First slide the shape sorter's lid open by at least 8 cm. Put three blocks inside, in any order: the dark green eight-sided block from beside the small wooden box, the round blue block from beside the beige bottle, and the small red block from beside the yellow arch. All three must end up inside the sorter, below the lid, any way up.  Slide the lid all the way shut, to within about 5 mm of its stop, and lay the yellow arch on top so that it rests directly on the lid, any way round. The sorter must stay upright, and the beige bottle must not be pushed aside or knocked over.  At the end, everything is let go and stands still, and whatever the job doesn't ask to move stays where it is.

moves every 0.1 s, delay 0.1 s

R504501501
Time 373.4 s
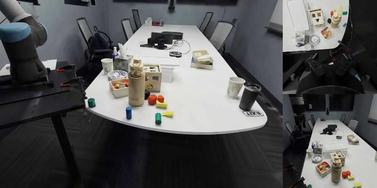C531 R436511477502600500481500402085

R515502503
R531506505500499500500
R547511508500498501500
R561518512500497501500
R572526515500496501500
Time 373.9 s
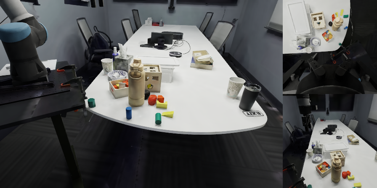C531 R452514480502600500482500402085

R580536517500496501500
R584548519500496501500
R586559521500496501500
R584570522500496501500
R579579522500496501500
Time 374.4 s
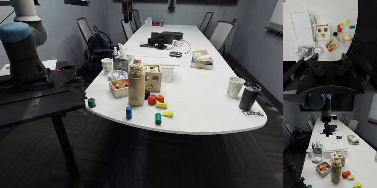C531 R486533487502600500488500401085

R571585522500496501500
R561588521500496501500
R551586519500496501500
R539580516500497501500
R529570513500497501500
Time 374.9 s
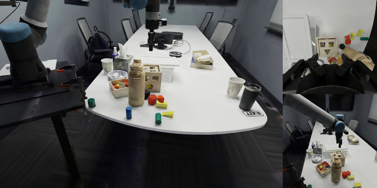C531 R517571496501600500493500400085

R519555510
R510535506
R503516503
R500505502
R499502502
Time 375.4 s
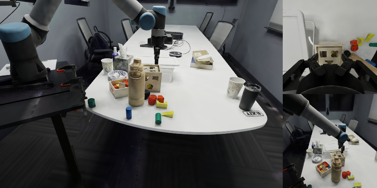C531 R524588499501600500495500400085

R498502501
R498503501
R498503501
R498502501
hold
hold
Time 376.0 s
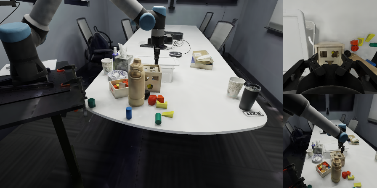C531 R524589499500600500495500400085

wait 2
R501506501500499500460
R502513501500499500460
R503517502500499500460
R503516502500499500460
R503515502500499500460
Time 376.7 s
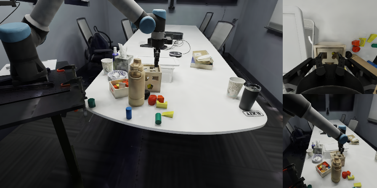C531 R524594500500600500497500400040

R504515502500499500460
R503510502500499500475
R503505501500499500490
R502502500
R502503500
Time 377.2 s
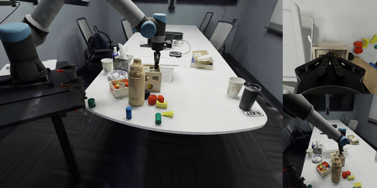C531 R525598500499600500498500400001

R501504500
R501504500
R501504500
R501504500
R501504500
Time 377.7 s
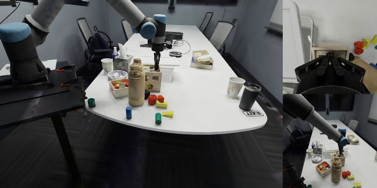C531 R525599500499600500498500400001

R501503500
R499503500
R497503500
R491503500
R486503500
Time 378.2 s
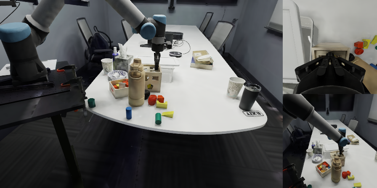C531 R525599500500600500498500400001

R482502500
R485502500
R484502500
R484502500
R481502500
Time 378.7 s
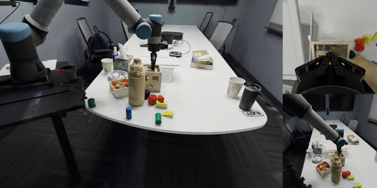C531 R518599500500600500498500400001

R484502500
R484501500
R484501500
R481501500
R485501499
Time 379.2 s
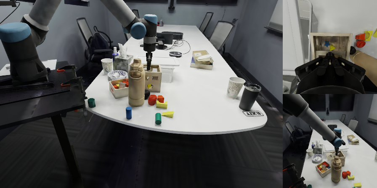C531 R511599501500600500498500400001

R485501499
R484501499
R482501500
R485501499
R485501499
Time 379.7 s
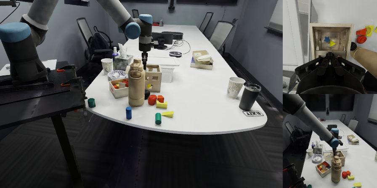C531 R505599501500600500498500400001

R484501499
R482500500
R485500499
R491500499
R497501499
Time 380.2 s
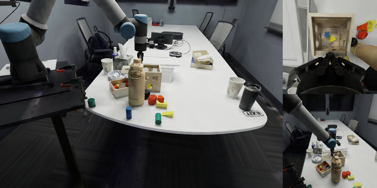C531 R499599501500600500498500400001

R499491500
R499481500
R500462500500500500540
R501450499500500499540
R502462500500500499540
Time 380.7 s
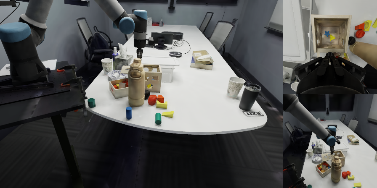C531 R497591501499600500498500400009

R502482500500500499532
R503497500500500499518
R502498499500500499506
R500500500
R500500500
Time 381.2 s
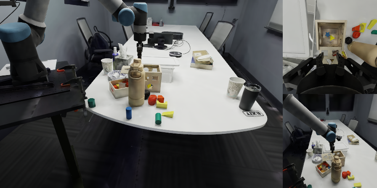C531 R498585501500600500498500400048

hold
hold
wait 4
R513486487501508502500
R525473475502516504500
R536462465502522505500
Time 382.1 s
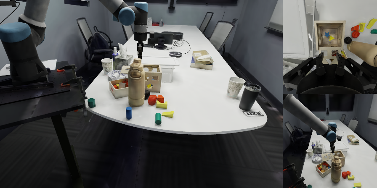C531 R500582498498600501493501400048

R536461464502522505500
R537459463502522505500
R537459462502522505500
R537459463502522505500
R537461463502522506500
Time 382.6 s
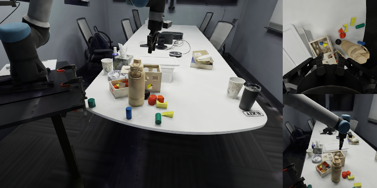C531 R516564482491599505459501409048

R524476477502514504500
R510492490501506502500
R500503500
R500502500
hold
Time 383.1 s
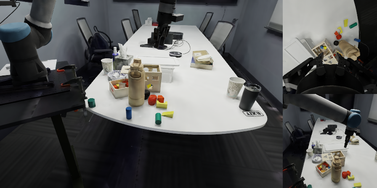C531 R524556474489599509445501416048

R500502500
hold
R499509491
R497527468500502500500
R491553437500503501500
R479574411500505501500
R463586398500505502500
R446587397500506501500
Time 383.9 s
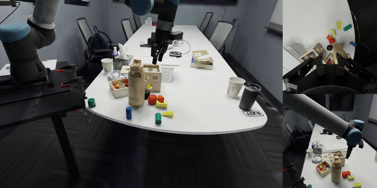C531 R519576450488599509442501419048

R435581407500505502500
R431567425501505501500
R440550447501504501500
R459530469
R481514487
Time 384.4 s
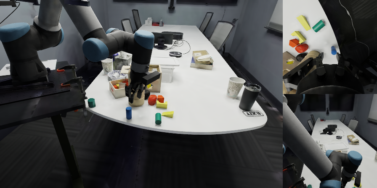C531 R490608414487599511435501424048

R494504497
R499501500
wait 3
R496513503
R490535508
R487544511
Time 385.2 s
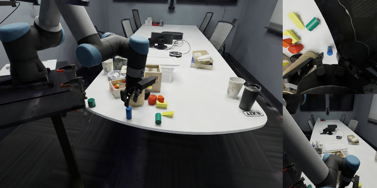C531 R488612413487599511435500424048

R492528508
R498509503
R500500501
hold
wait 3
R501499500500500500469
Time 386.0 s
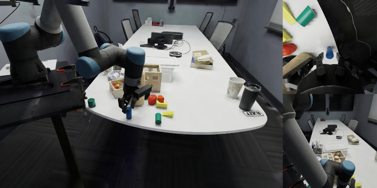C531 R486621416487598511435500424048

R501498500500500500469
R501498500500500500471
R501497500500500500487
R500498500500500500490
R500497500500500500490
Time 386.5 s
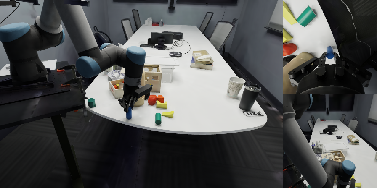C531 R486620416487598511435500424027

R502489499500500500490
R503480498
R518470506505502506490
R532466514510504513490
R546461521510504513490
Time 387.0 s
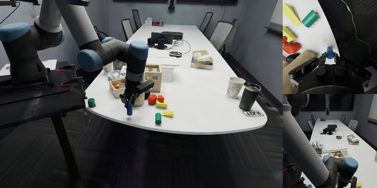C531 R491611418480596518433500425027

R547460521507502510490
R548460522503501504490
R547461522
R547463522
R547463522
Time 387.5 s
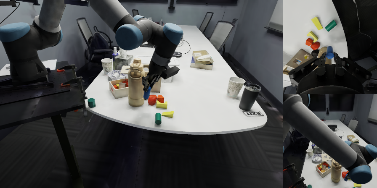C531 R511594426473593524432499427027

R548463522
R547462522
R530477514
R512492506
R499503500
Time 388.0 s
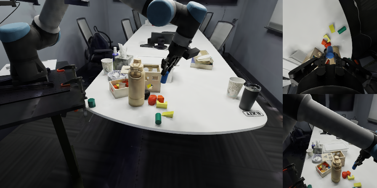C531 R530579435473593524432499427027

R499503500
R499503500
hold
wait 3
R499501522
R493502575
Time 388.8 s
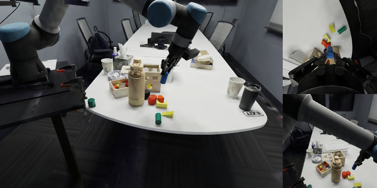C531 R529580435473593524432499427027

R479502639
R482499608
R469498617
R459498615
R463497599
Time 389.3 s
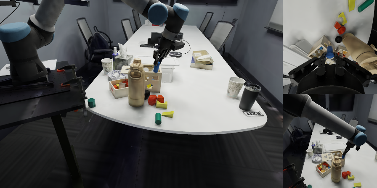C531 R518582491472593524432498427027

R476496555
R491496519
R493496515
R501495500
R501495500
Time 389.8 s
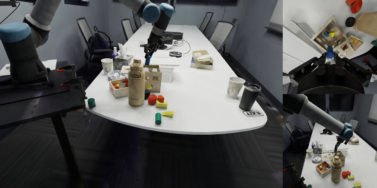C531 R511582505472593524432498427027

R501496500
R501497500
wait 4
R500506500
R500512501
R499517501
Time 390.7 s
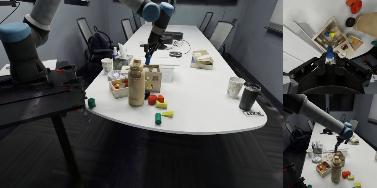C531 R512582505473593524432499427027

R498512501
R498514500
R498516500
R498521500
R498521500
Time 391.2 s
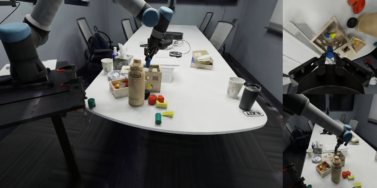C531 R512587505473593524432499427027

R498519500
R497519500
R497520500
R497522500
R498522500
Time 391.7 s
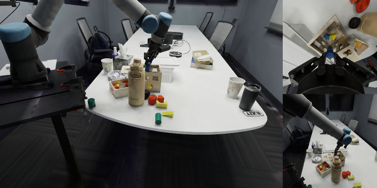C531 R511594505473593524432499427027

R497520500
R497520499
R497520499
R497521499
R498521499
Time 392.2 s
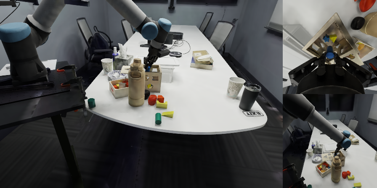C531 R511601505473593524432499427027

R497520499
R498520499
R498520499
R498521499
R498521499
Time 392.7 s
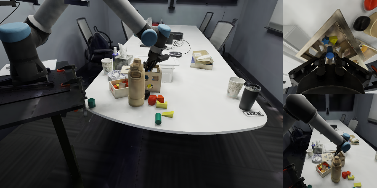C531 R511608505473593524432499427027

R497520499
R497517499
R497514499
R498510499
R498509499
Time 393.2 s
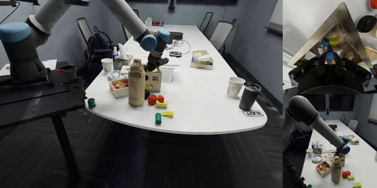C531 R511613505473593524432499427027

R498507499
R498507499
R498506499500501501514
R498506499500501501510
R498505499500500501510
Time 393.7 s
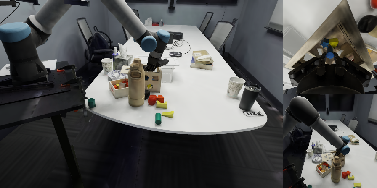C531 R511614505473593524431499427037

R498505499
R499495499
R500484500
R501467500
R502456501
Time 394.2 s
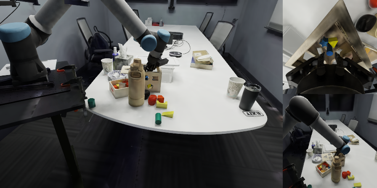C531 R510611505472593524432498427037

R503449501
R504448502
R490452490500492499520
R476456478500484499520
R463458468500478499518
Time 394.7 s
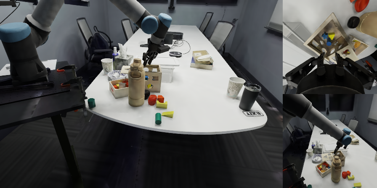C531 R508592503471593522436498423046

R462458467501477499505
R461457466501477499500
R461457465501477499500
R460457465500478499500
R460458465500478499500
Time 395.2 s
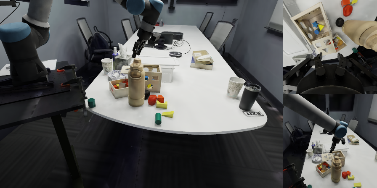C531 R490574487465593512467499406057

R460458465500478499500
R460458464500477499500
R475472477500485499500
R490487491500494499500
hold
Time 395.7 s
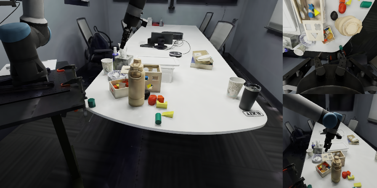C531 R474558474465594501497500400057

hold
hold
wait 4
R497506495500499500500
R491522483500495499500
R480543466501491499500
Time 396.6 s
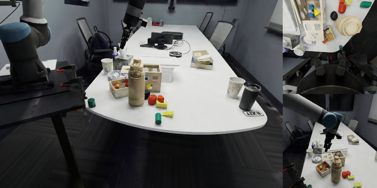C531 R474559473465594500498500400057

R467559452501487498500
R454566445500485499500
R442565445500483499500
R435558451500483500500
R435546460500485500500
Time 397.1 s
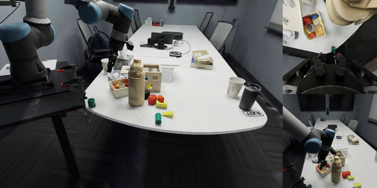C531 R451589449467594493523501403057

R444533472499488501500
R463519483499493501500
R484508493500497500500
R497502498
hold
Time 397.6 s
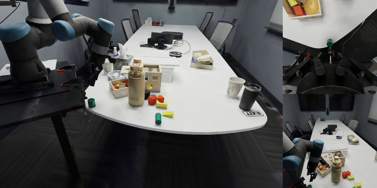C531 R436597442468594489533500406057

hold
hold
R501511499
R502535499
R500556499
R498553500
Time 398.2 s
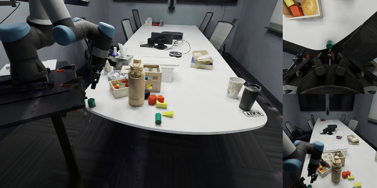C531 R436608442468594489533500406057

R497529500
R498508500
hold
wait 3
R498508500
R493523498
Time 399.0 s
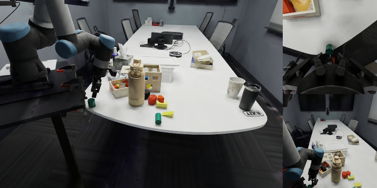C531 R436615442468594489533500406057

R487536497
R486533497
R492518499
R498505500
hold
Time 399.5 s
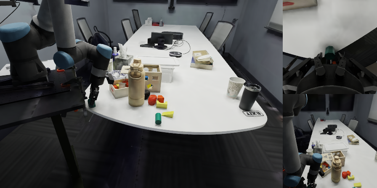C531 R432626441468594489533500406057

hold
hold
R501500500500500500469
R501499500500500500469
R501499500500500500471
R501498500500500500487
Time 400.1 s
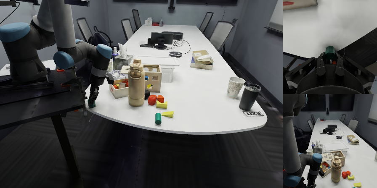C531 R432626441468594489533501406038

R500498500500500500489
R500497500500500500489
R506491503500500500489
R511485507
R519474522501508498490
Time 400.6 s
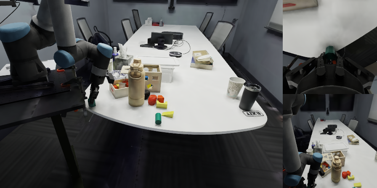C531 R433623442467594489533501406037

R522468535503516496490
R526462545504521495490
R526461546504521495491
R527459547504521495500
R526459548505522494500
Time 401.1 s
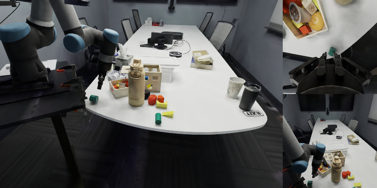C531 R443609458471596502508504400026

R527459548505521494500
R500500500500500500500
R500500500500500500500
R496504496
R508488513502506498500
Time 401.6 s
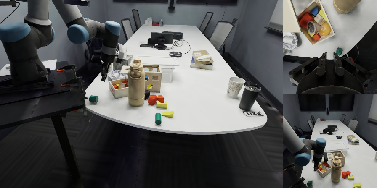C531 R449600469477597510490508401026

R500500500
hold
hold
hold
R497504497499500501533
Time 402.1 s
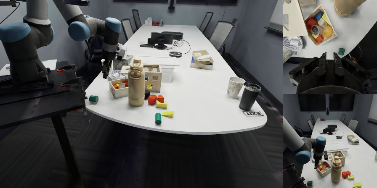C531 R449600469477597510490508401026

R494508493499499503533
R492511490499499504531
R492512489499499504517
R493512489499499503505
R493512489499499503500
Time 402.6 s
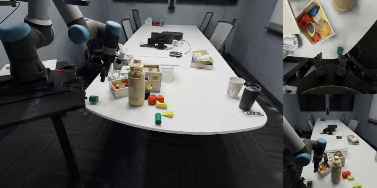C531 R447603466473596509491506401059

R495508493
R494508493499499503500
R494509492499499503500
R492511489498499504500
R493511489499499503500
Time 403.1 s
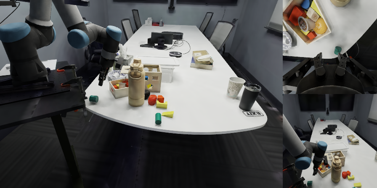C531 R444607462469595507493505400059

R493511490499499503500
R494510491499499503500
R494508492499499503500
R495507492499499503500
R495507493
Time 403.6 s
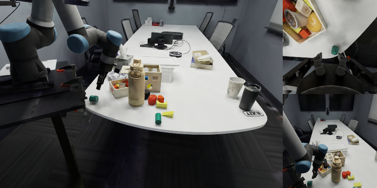C531 R441611458464593505494503400059

R496507494499499502500
R496506494
R497506495499499502500
R497505495
R497505496
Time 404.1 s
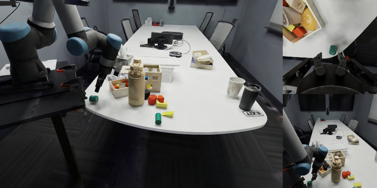C531 R439614455461592503495501400059

R497504496500500501500
R498504496
R498503496500500502500
R498503497
R498503497
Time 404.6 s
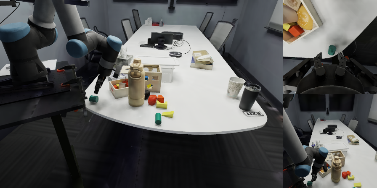C531 R438616454460592503495501400059

R499503497499499501500
R499503497
R499502498
R498502498
R498502498
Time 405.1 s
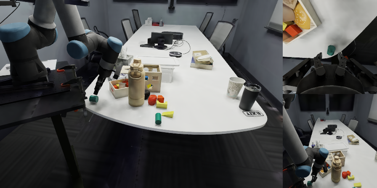C531 R438617453459591502496501400059

R498503498
R498503498500500501500
R498503498
R498502497
R499502497500500501500
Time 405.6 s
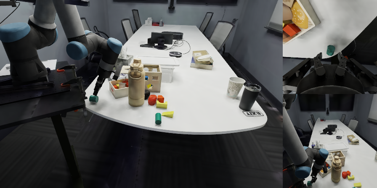C531 R437618453459591502496501400059

R499502498
R499502499
hold
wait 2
R497506499499501500494
R494511499500501500494
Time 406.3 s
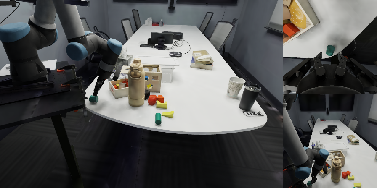C531 R437618452458591502496501400059

R492515500500502500495
R492514500
R493511500500502501500
R494511500
R494513500
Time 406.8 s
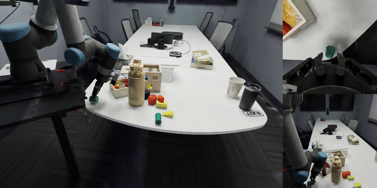C531 R434624452458590503494500400053

R496510501
R495509501
R495508501
R496507500500500500472
R499502500500500500472
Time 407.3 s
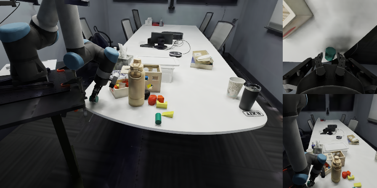C531 R432628452458590503493500400052

R500499500500500500475
R500498500500500500490
R500498500500500500490
R500497500500500500490
R506491504
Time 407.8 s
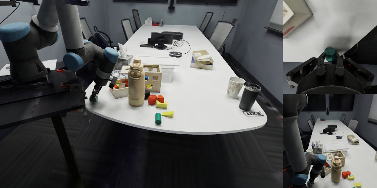C531 R432628452457590503493500400036

R512484507
R519470518500492498490
R521460526501484496490
R525451533501478495490
R526450533501478495490
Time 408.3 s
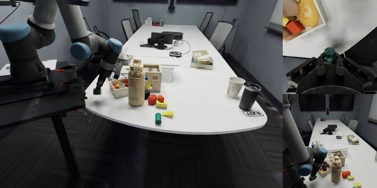C531 R439615460460592498509501400036

R527448534501477495490
R526448535501477495490
R526448535501477496490
R526448535501478496490
R517467522501486497490
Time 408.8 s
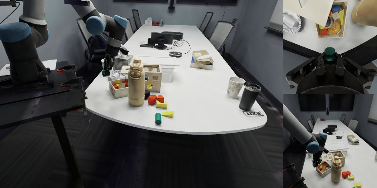C531 R449594474468594487540501409036

R508485510501494498490
hold
R501498501
R501498501
R501498501
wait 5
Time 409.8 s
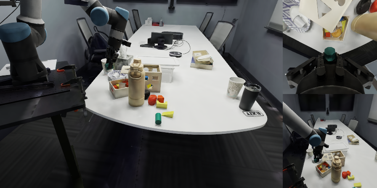C531 R452588479471594485548501412036

R506499501
R521498505500499500490
R542497511500497499490
R562498517500495499490
R575499522500494499490
R582500525500493500490
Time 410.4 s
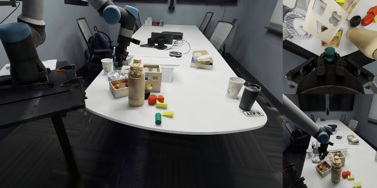C531 R469586483473595484552501415036

R582502527500493500490
R579505527500493499490
R570507526500493499490
R559508523500494500490
R544508519499495500490
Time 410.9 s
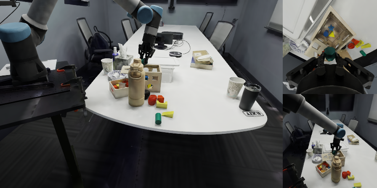C531 R508587496477596482562500421036

R526508512
R510506505
R501505500
R499504499
R499504499
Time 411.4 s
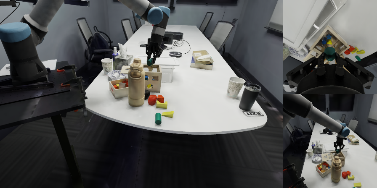C531 R515587499478596481563499423036

R499504499
R499504499
R499503499
R499502499
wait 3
R499506499
R499512497
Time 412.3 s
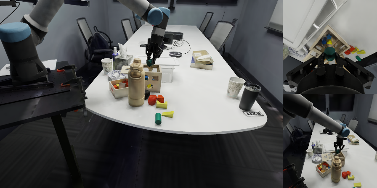C531 R515589499477595481563499423036

R499516496
R499511497
R499511498
R499512498
R499516498
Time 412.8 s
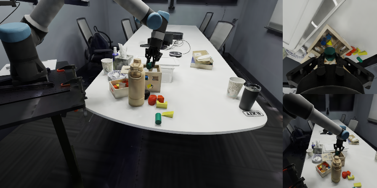C531 R514595498477595480563499423036

R499516498
R499512498
R499512498
R499513498
R498516497
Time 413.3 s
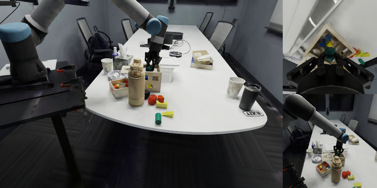C531 R514600498477595480564499423036

R498516497
R499511498
R500511498
R499513498
R499516497
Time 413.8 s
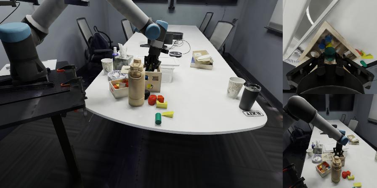C531 R513606497477595480564499423036

R499517498
R500511498
R499508498
R499506498
R499506499
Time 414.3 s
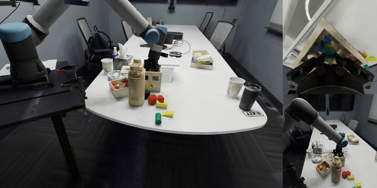C531 R513612497477595480564499423036

R500504499
R500502499
R500502499
R500502499500500500514
R500502499500500500510
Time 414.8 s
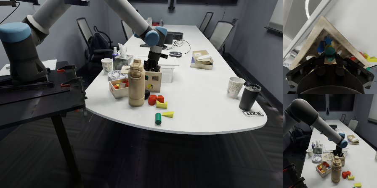C531 R512613497477595480564499423036

R500501499500500500510
hold
R501491500
R502482501
R504468502
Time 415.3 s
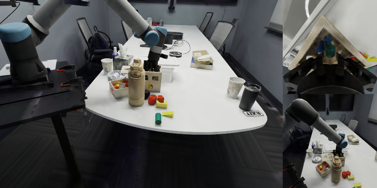C531 R512611497477595480564499423046

R505459503
R506453505
R506453506
R511455489501508499500
R517457471501516498500
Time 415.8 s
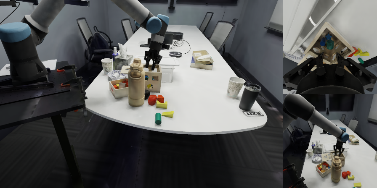C531 R514594497476595481562500422046

R521457456502522497500
R522455454501523497500
R515469471501514498500
R508483488500506499500
R502495501
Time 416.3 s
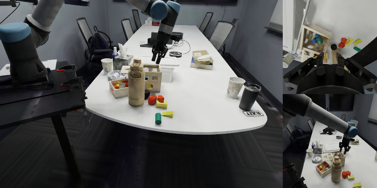C531 R521581481474596488539500408046

R502495501
R502495501
R502495501
R501497501
R501498501
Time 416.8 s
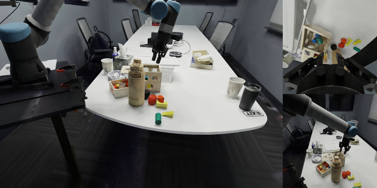C531 R521580481474596488539499408046

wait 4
R510521484501504500500
R529569447501514499500
R539612412501522499500
R526584434500516499500
R512559453500511500500
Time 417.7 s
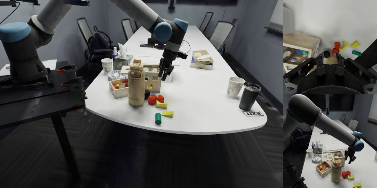C531 R532608458474597495520500402046

R503525482500504500500
R501520485500503500500
R499504499
R498503499
R499503499
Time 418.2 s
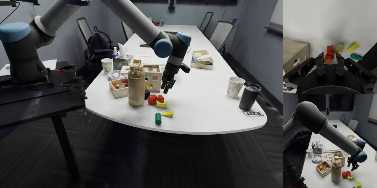C531 R533614454475597495517500401046

R498503499
R499503499
R499502499
hold
hold
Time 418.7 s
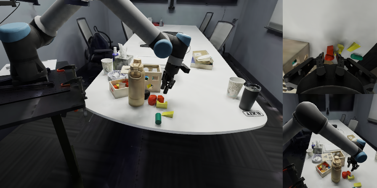C531 R533614454475597495517500401046

hold
R498506499500505500500
R494517498500514500500
R489527498501523500500
R489525498501521501500
R494514499500512501500
R498505500500503501500
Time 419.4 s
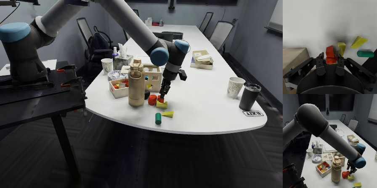C531 R530622453474597502494500400046

hold
hold
hold
hold
R498505501
R497509501
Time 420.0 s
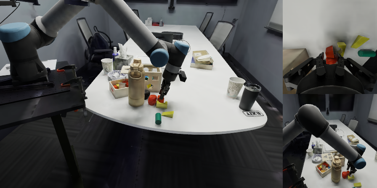C531 R530623453474596502492500400046

R498507501500500500473
R499502501500500500473
R500499501500500500475
R500499500500500500488
R500498500500500500488
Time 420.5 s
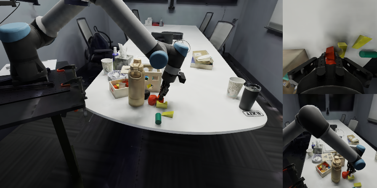C531 R529625453474596502492500400031

R500497501500500500488
R502488501
R505480500
R509470500
R510466500
R511463500
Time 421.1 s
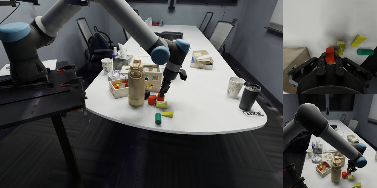C531 R530619453473596502492500400030

R511463500
R505458514501508496490
R498452528502516494490
R492446540503522493490
R491445541503521493490
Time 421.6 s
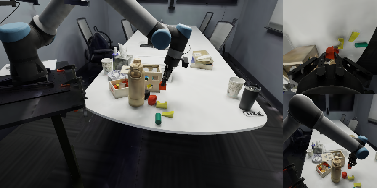C531 R531599461478597508476503403030

R490445543503521493490
R490445543503521493490
R494463528502513496490
R497482512501505498490
R500496501
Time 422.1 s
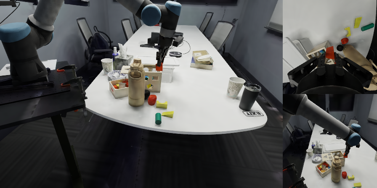C531 R527582475488598516453509412030

R500497501
R501497501
R501496501
R501497501
R501498501
R500499500
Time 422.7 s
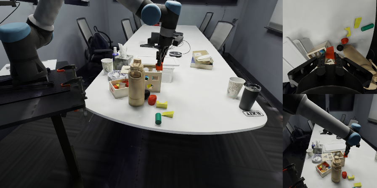C531 R527581475488598516453509412030

hold
R499500507500502499490
R496503525500506498490
R489506548501511497490
R483507564502514496490
R478507568503515496490
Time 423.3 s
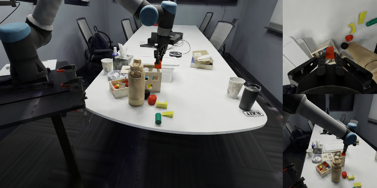C531 R525582486493598517446511417030

R478505560502513497490
R483504541502509498490
R492502518501504499490
R497501504
hold
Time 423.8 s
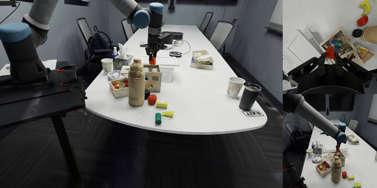C531 R519584506500598521435516426030

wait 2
R500506500
R500512500
R500517501
R499513501
R499514500
R499516499
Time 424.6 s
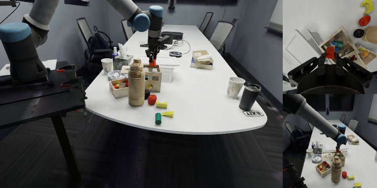C531 R519588506500598521435516426030

R499521499
R499521499
R499521499
R499521499
R499521499
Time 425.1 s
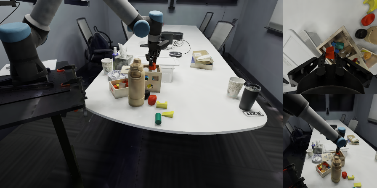C531 R519595506501598521435516426030

R498521498
R498521498
R498521498
R499521498
R499521498
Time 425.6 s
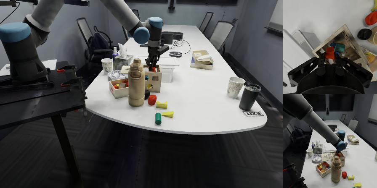C531 R519602506500598521435516426030

R499518498
R499514498
R499510498
R499508498
R499507498
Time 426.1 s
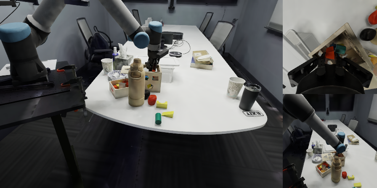C531 R519606506500598521435516426030

R499507498
R499506498500501501514
R499505498500501501509
R499505498500500501509
R499505498
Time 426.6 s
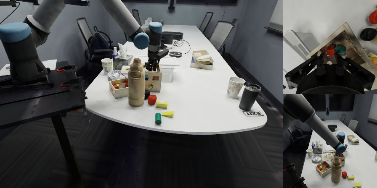C531 R519607506500598521434516426039

R499494499
R500483500
R500463501
R500450501
R500461501
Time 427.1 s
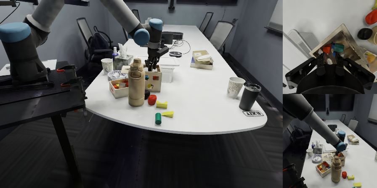C531 R519601505499598521435515426039

R501482501
R501497502
R501498501
R501498501
R501498501
R500498501
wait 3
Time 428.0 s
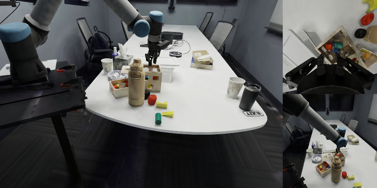C531 R519594506499598521435516426039

hold
R493500501499498499500
R473500502497490498500
R446501501494480497500
R422502499491471496500
R408502495490466496500
R403502490490465496500
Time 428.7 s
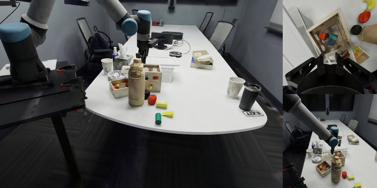C531 R498594506499599513457511410039

R409502486491467497500
R424502486492473497500
R451501489495482498500
R477501495497492499500
R495501498
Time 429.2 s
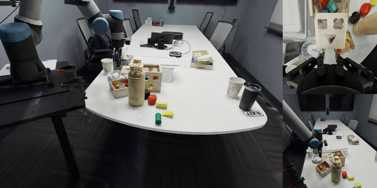C531 R463595501500600500499500400039

hold
hold
hold
R502507499500500500461
R504512499500500500461
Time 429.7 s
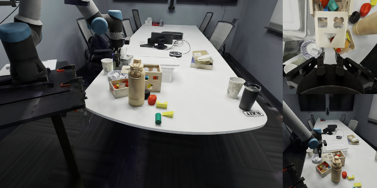C531 R463595501500600500499500400037

R505514500500500501463
R504514500500500501479
R502516500
R507512499
R512506499
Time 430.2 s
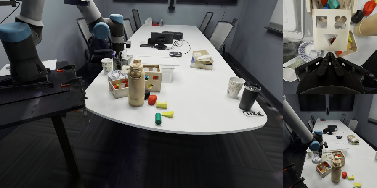C531 R465601501500600500499500400001

R516501499
R516502499
R516502499
R516502499
R516501499
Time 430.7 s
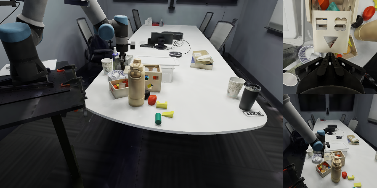C531 R472601501500600500499500400001

R516501499
R517502499
R516502499
R516502498
R516501498
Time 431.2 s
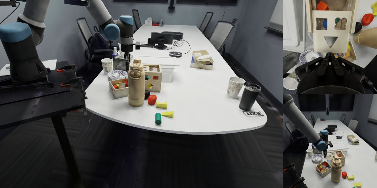C531 R480601501500600500499500400001

R517502499
R517502499
R516502499
R516501499
R516502499
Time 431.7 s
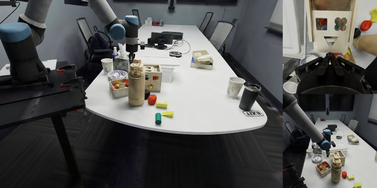C531 R486601501500600500499500400001

R517502499
R517502498
R516502499
R513502498
R511502499
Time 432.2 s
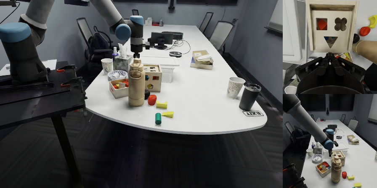C531 R494601501500600500499500400001

R508502498
R506502499
R503502499
R502502499
R498493499
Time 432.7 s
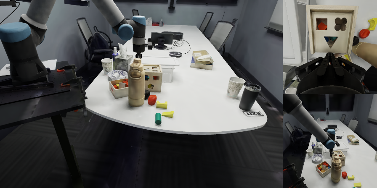C531 R496601501500600500499500400001

R496484499
R496476499
R498475499
R513470490501505507533
R528465481501509513533
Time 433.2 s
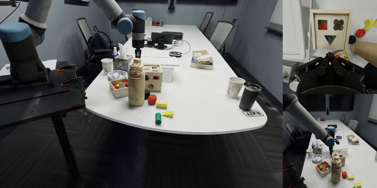C531 R496592500497600500498500400002

R542460473501510514532
R542461471500507511518
R527476481500504505505
R511491492
hold
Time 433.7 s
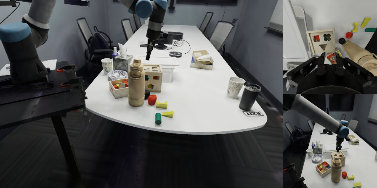C531 R510579491483598502488500401034

hold
hold
R510510487
R533537451
R555571406
R541556425
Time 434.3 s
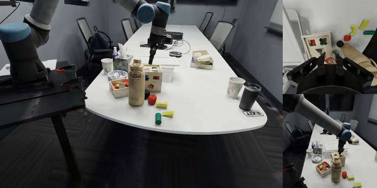C531 R520590475483599502488500401034

R536564414
R528566409
R523558421
R509533454
R503512483
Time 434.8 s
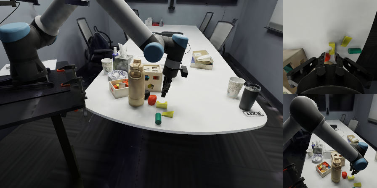C531 R531614443483598502487500401034

R502509487
hold
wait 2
R499505500
R498515500
R496519500
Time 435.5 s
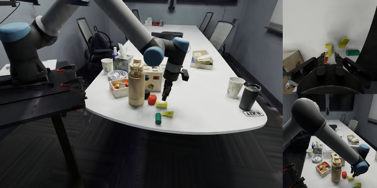C531 R532618440483599502487500401034

R497514500
R497505500
R498502499
R498502499
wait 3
R499504500
R499506500
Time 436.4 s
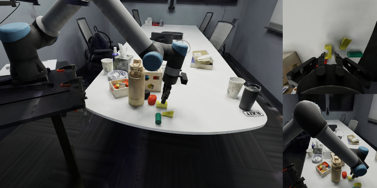C531 R531622440483599502487500401034

R498511500
R497514500
R496516501
R497514501
R498508500500501500469
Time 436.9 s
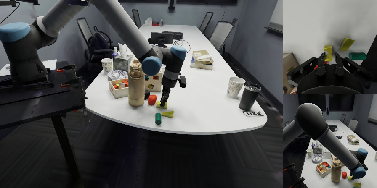C531 R530627440483599502487500401034

R499503500500501500469
R499500500501500500472
R500499501501500500487
R500498501500500500489
R500497501500500501489
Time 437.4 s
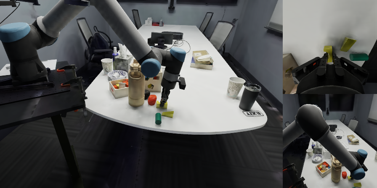C531 R530628440483599503487500401015

R501488500500500500489
R503480500
R507465500
R509456500
R502449513
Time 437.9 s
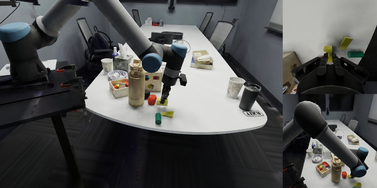C531 R531619439482598502487500401015

R494449527
R488448539
R487446540
R486445541
R485445541
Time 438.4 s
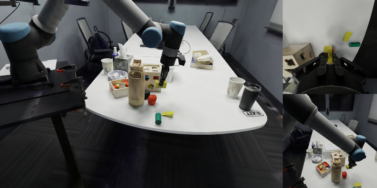C531 R527599452483598502487500401015

R491464527
R496483513
R500497502
R500498502
R500498502
R500498502
R500498501
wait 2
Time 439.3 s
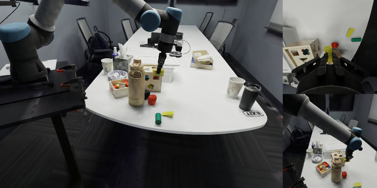C531 R524587460483599502487500401015

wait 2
R490501534
R466502594
R454502616
R468501574
R490500521
hold
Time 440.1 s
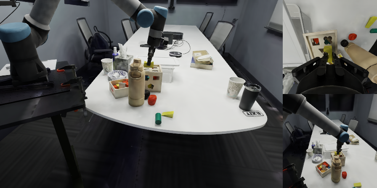C531 R512588492483598502487500401015

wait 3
R500506499
R498512500
R498515500
R498511500
R498508500
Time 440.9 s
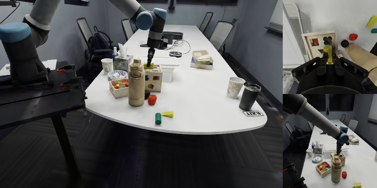C531 R512591492484599503487500401015

R498509500
R498511500
R498510500
R498508500
R498506500
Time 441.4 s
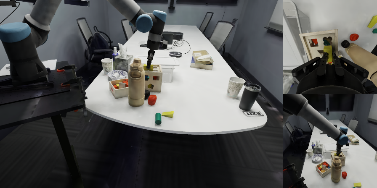C531 R511593492484599503487500401015

R498506500
R498505500500500501516
R498505500500500501516
R498504500500500501516
R499504500500500501505
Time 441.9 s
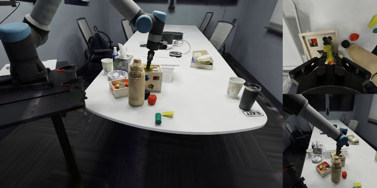C531 R511594492483599503487500401031

R501494500
R503484499
R507464499500500500530
R510450499500500500530
R508437499500500499540
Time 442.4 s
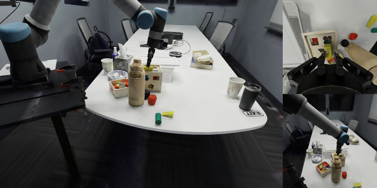C531 R512585492482598502487500401046

R504433499500500499539
R502455499500500499526
R503478499500500499513
R502496499
R502497499
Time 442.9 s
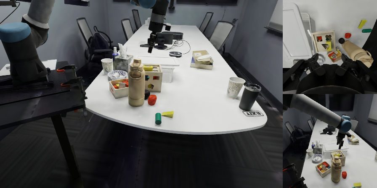C531 R513569492482598502487500401085

R501497499
R501497499
R501497499
hold
hold
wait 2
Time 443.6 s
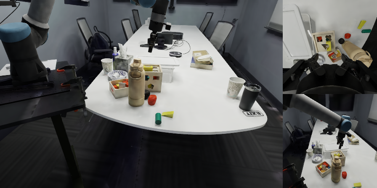C531 R513568492483598502487500401085

hold
hold
hold
hold
hold
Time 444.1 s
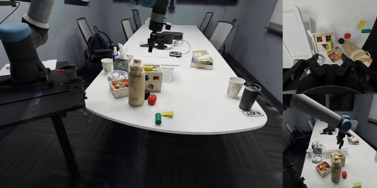C531 R514568492483598502487500401085

hold
hold
hold
hold
hold
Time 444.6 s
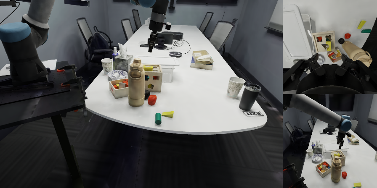C531 R514568492483598502487500401085

done
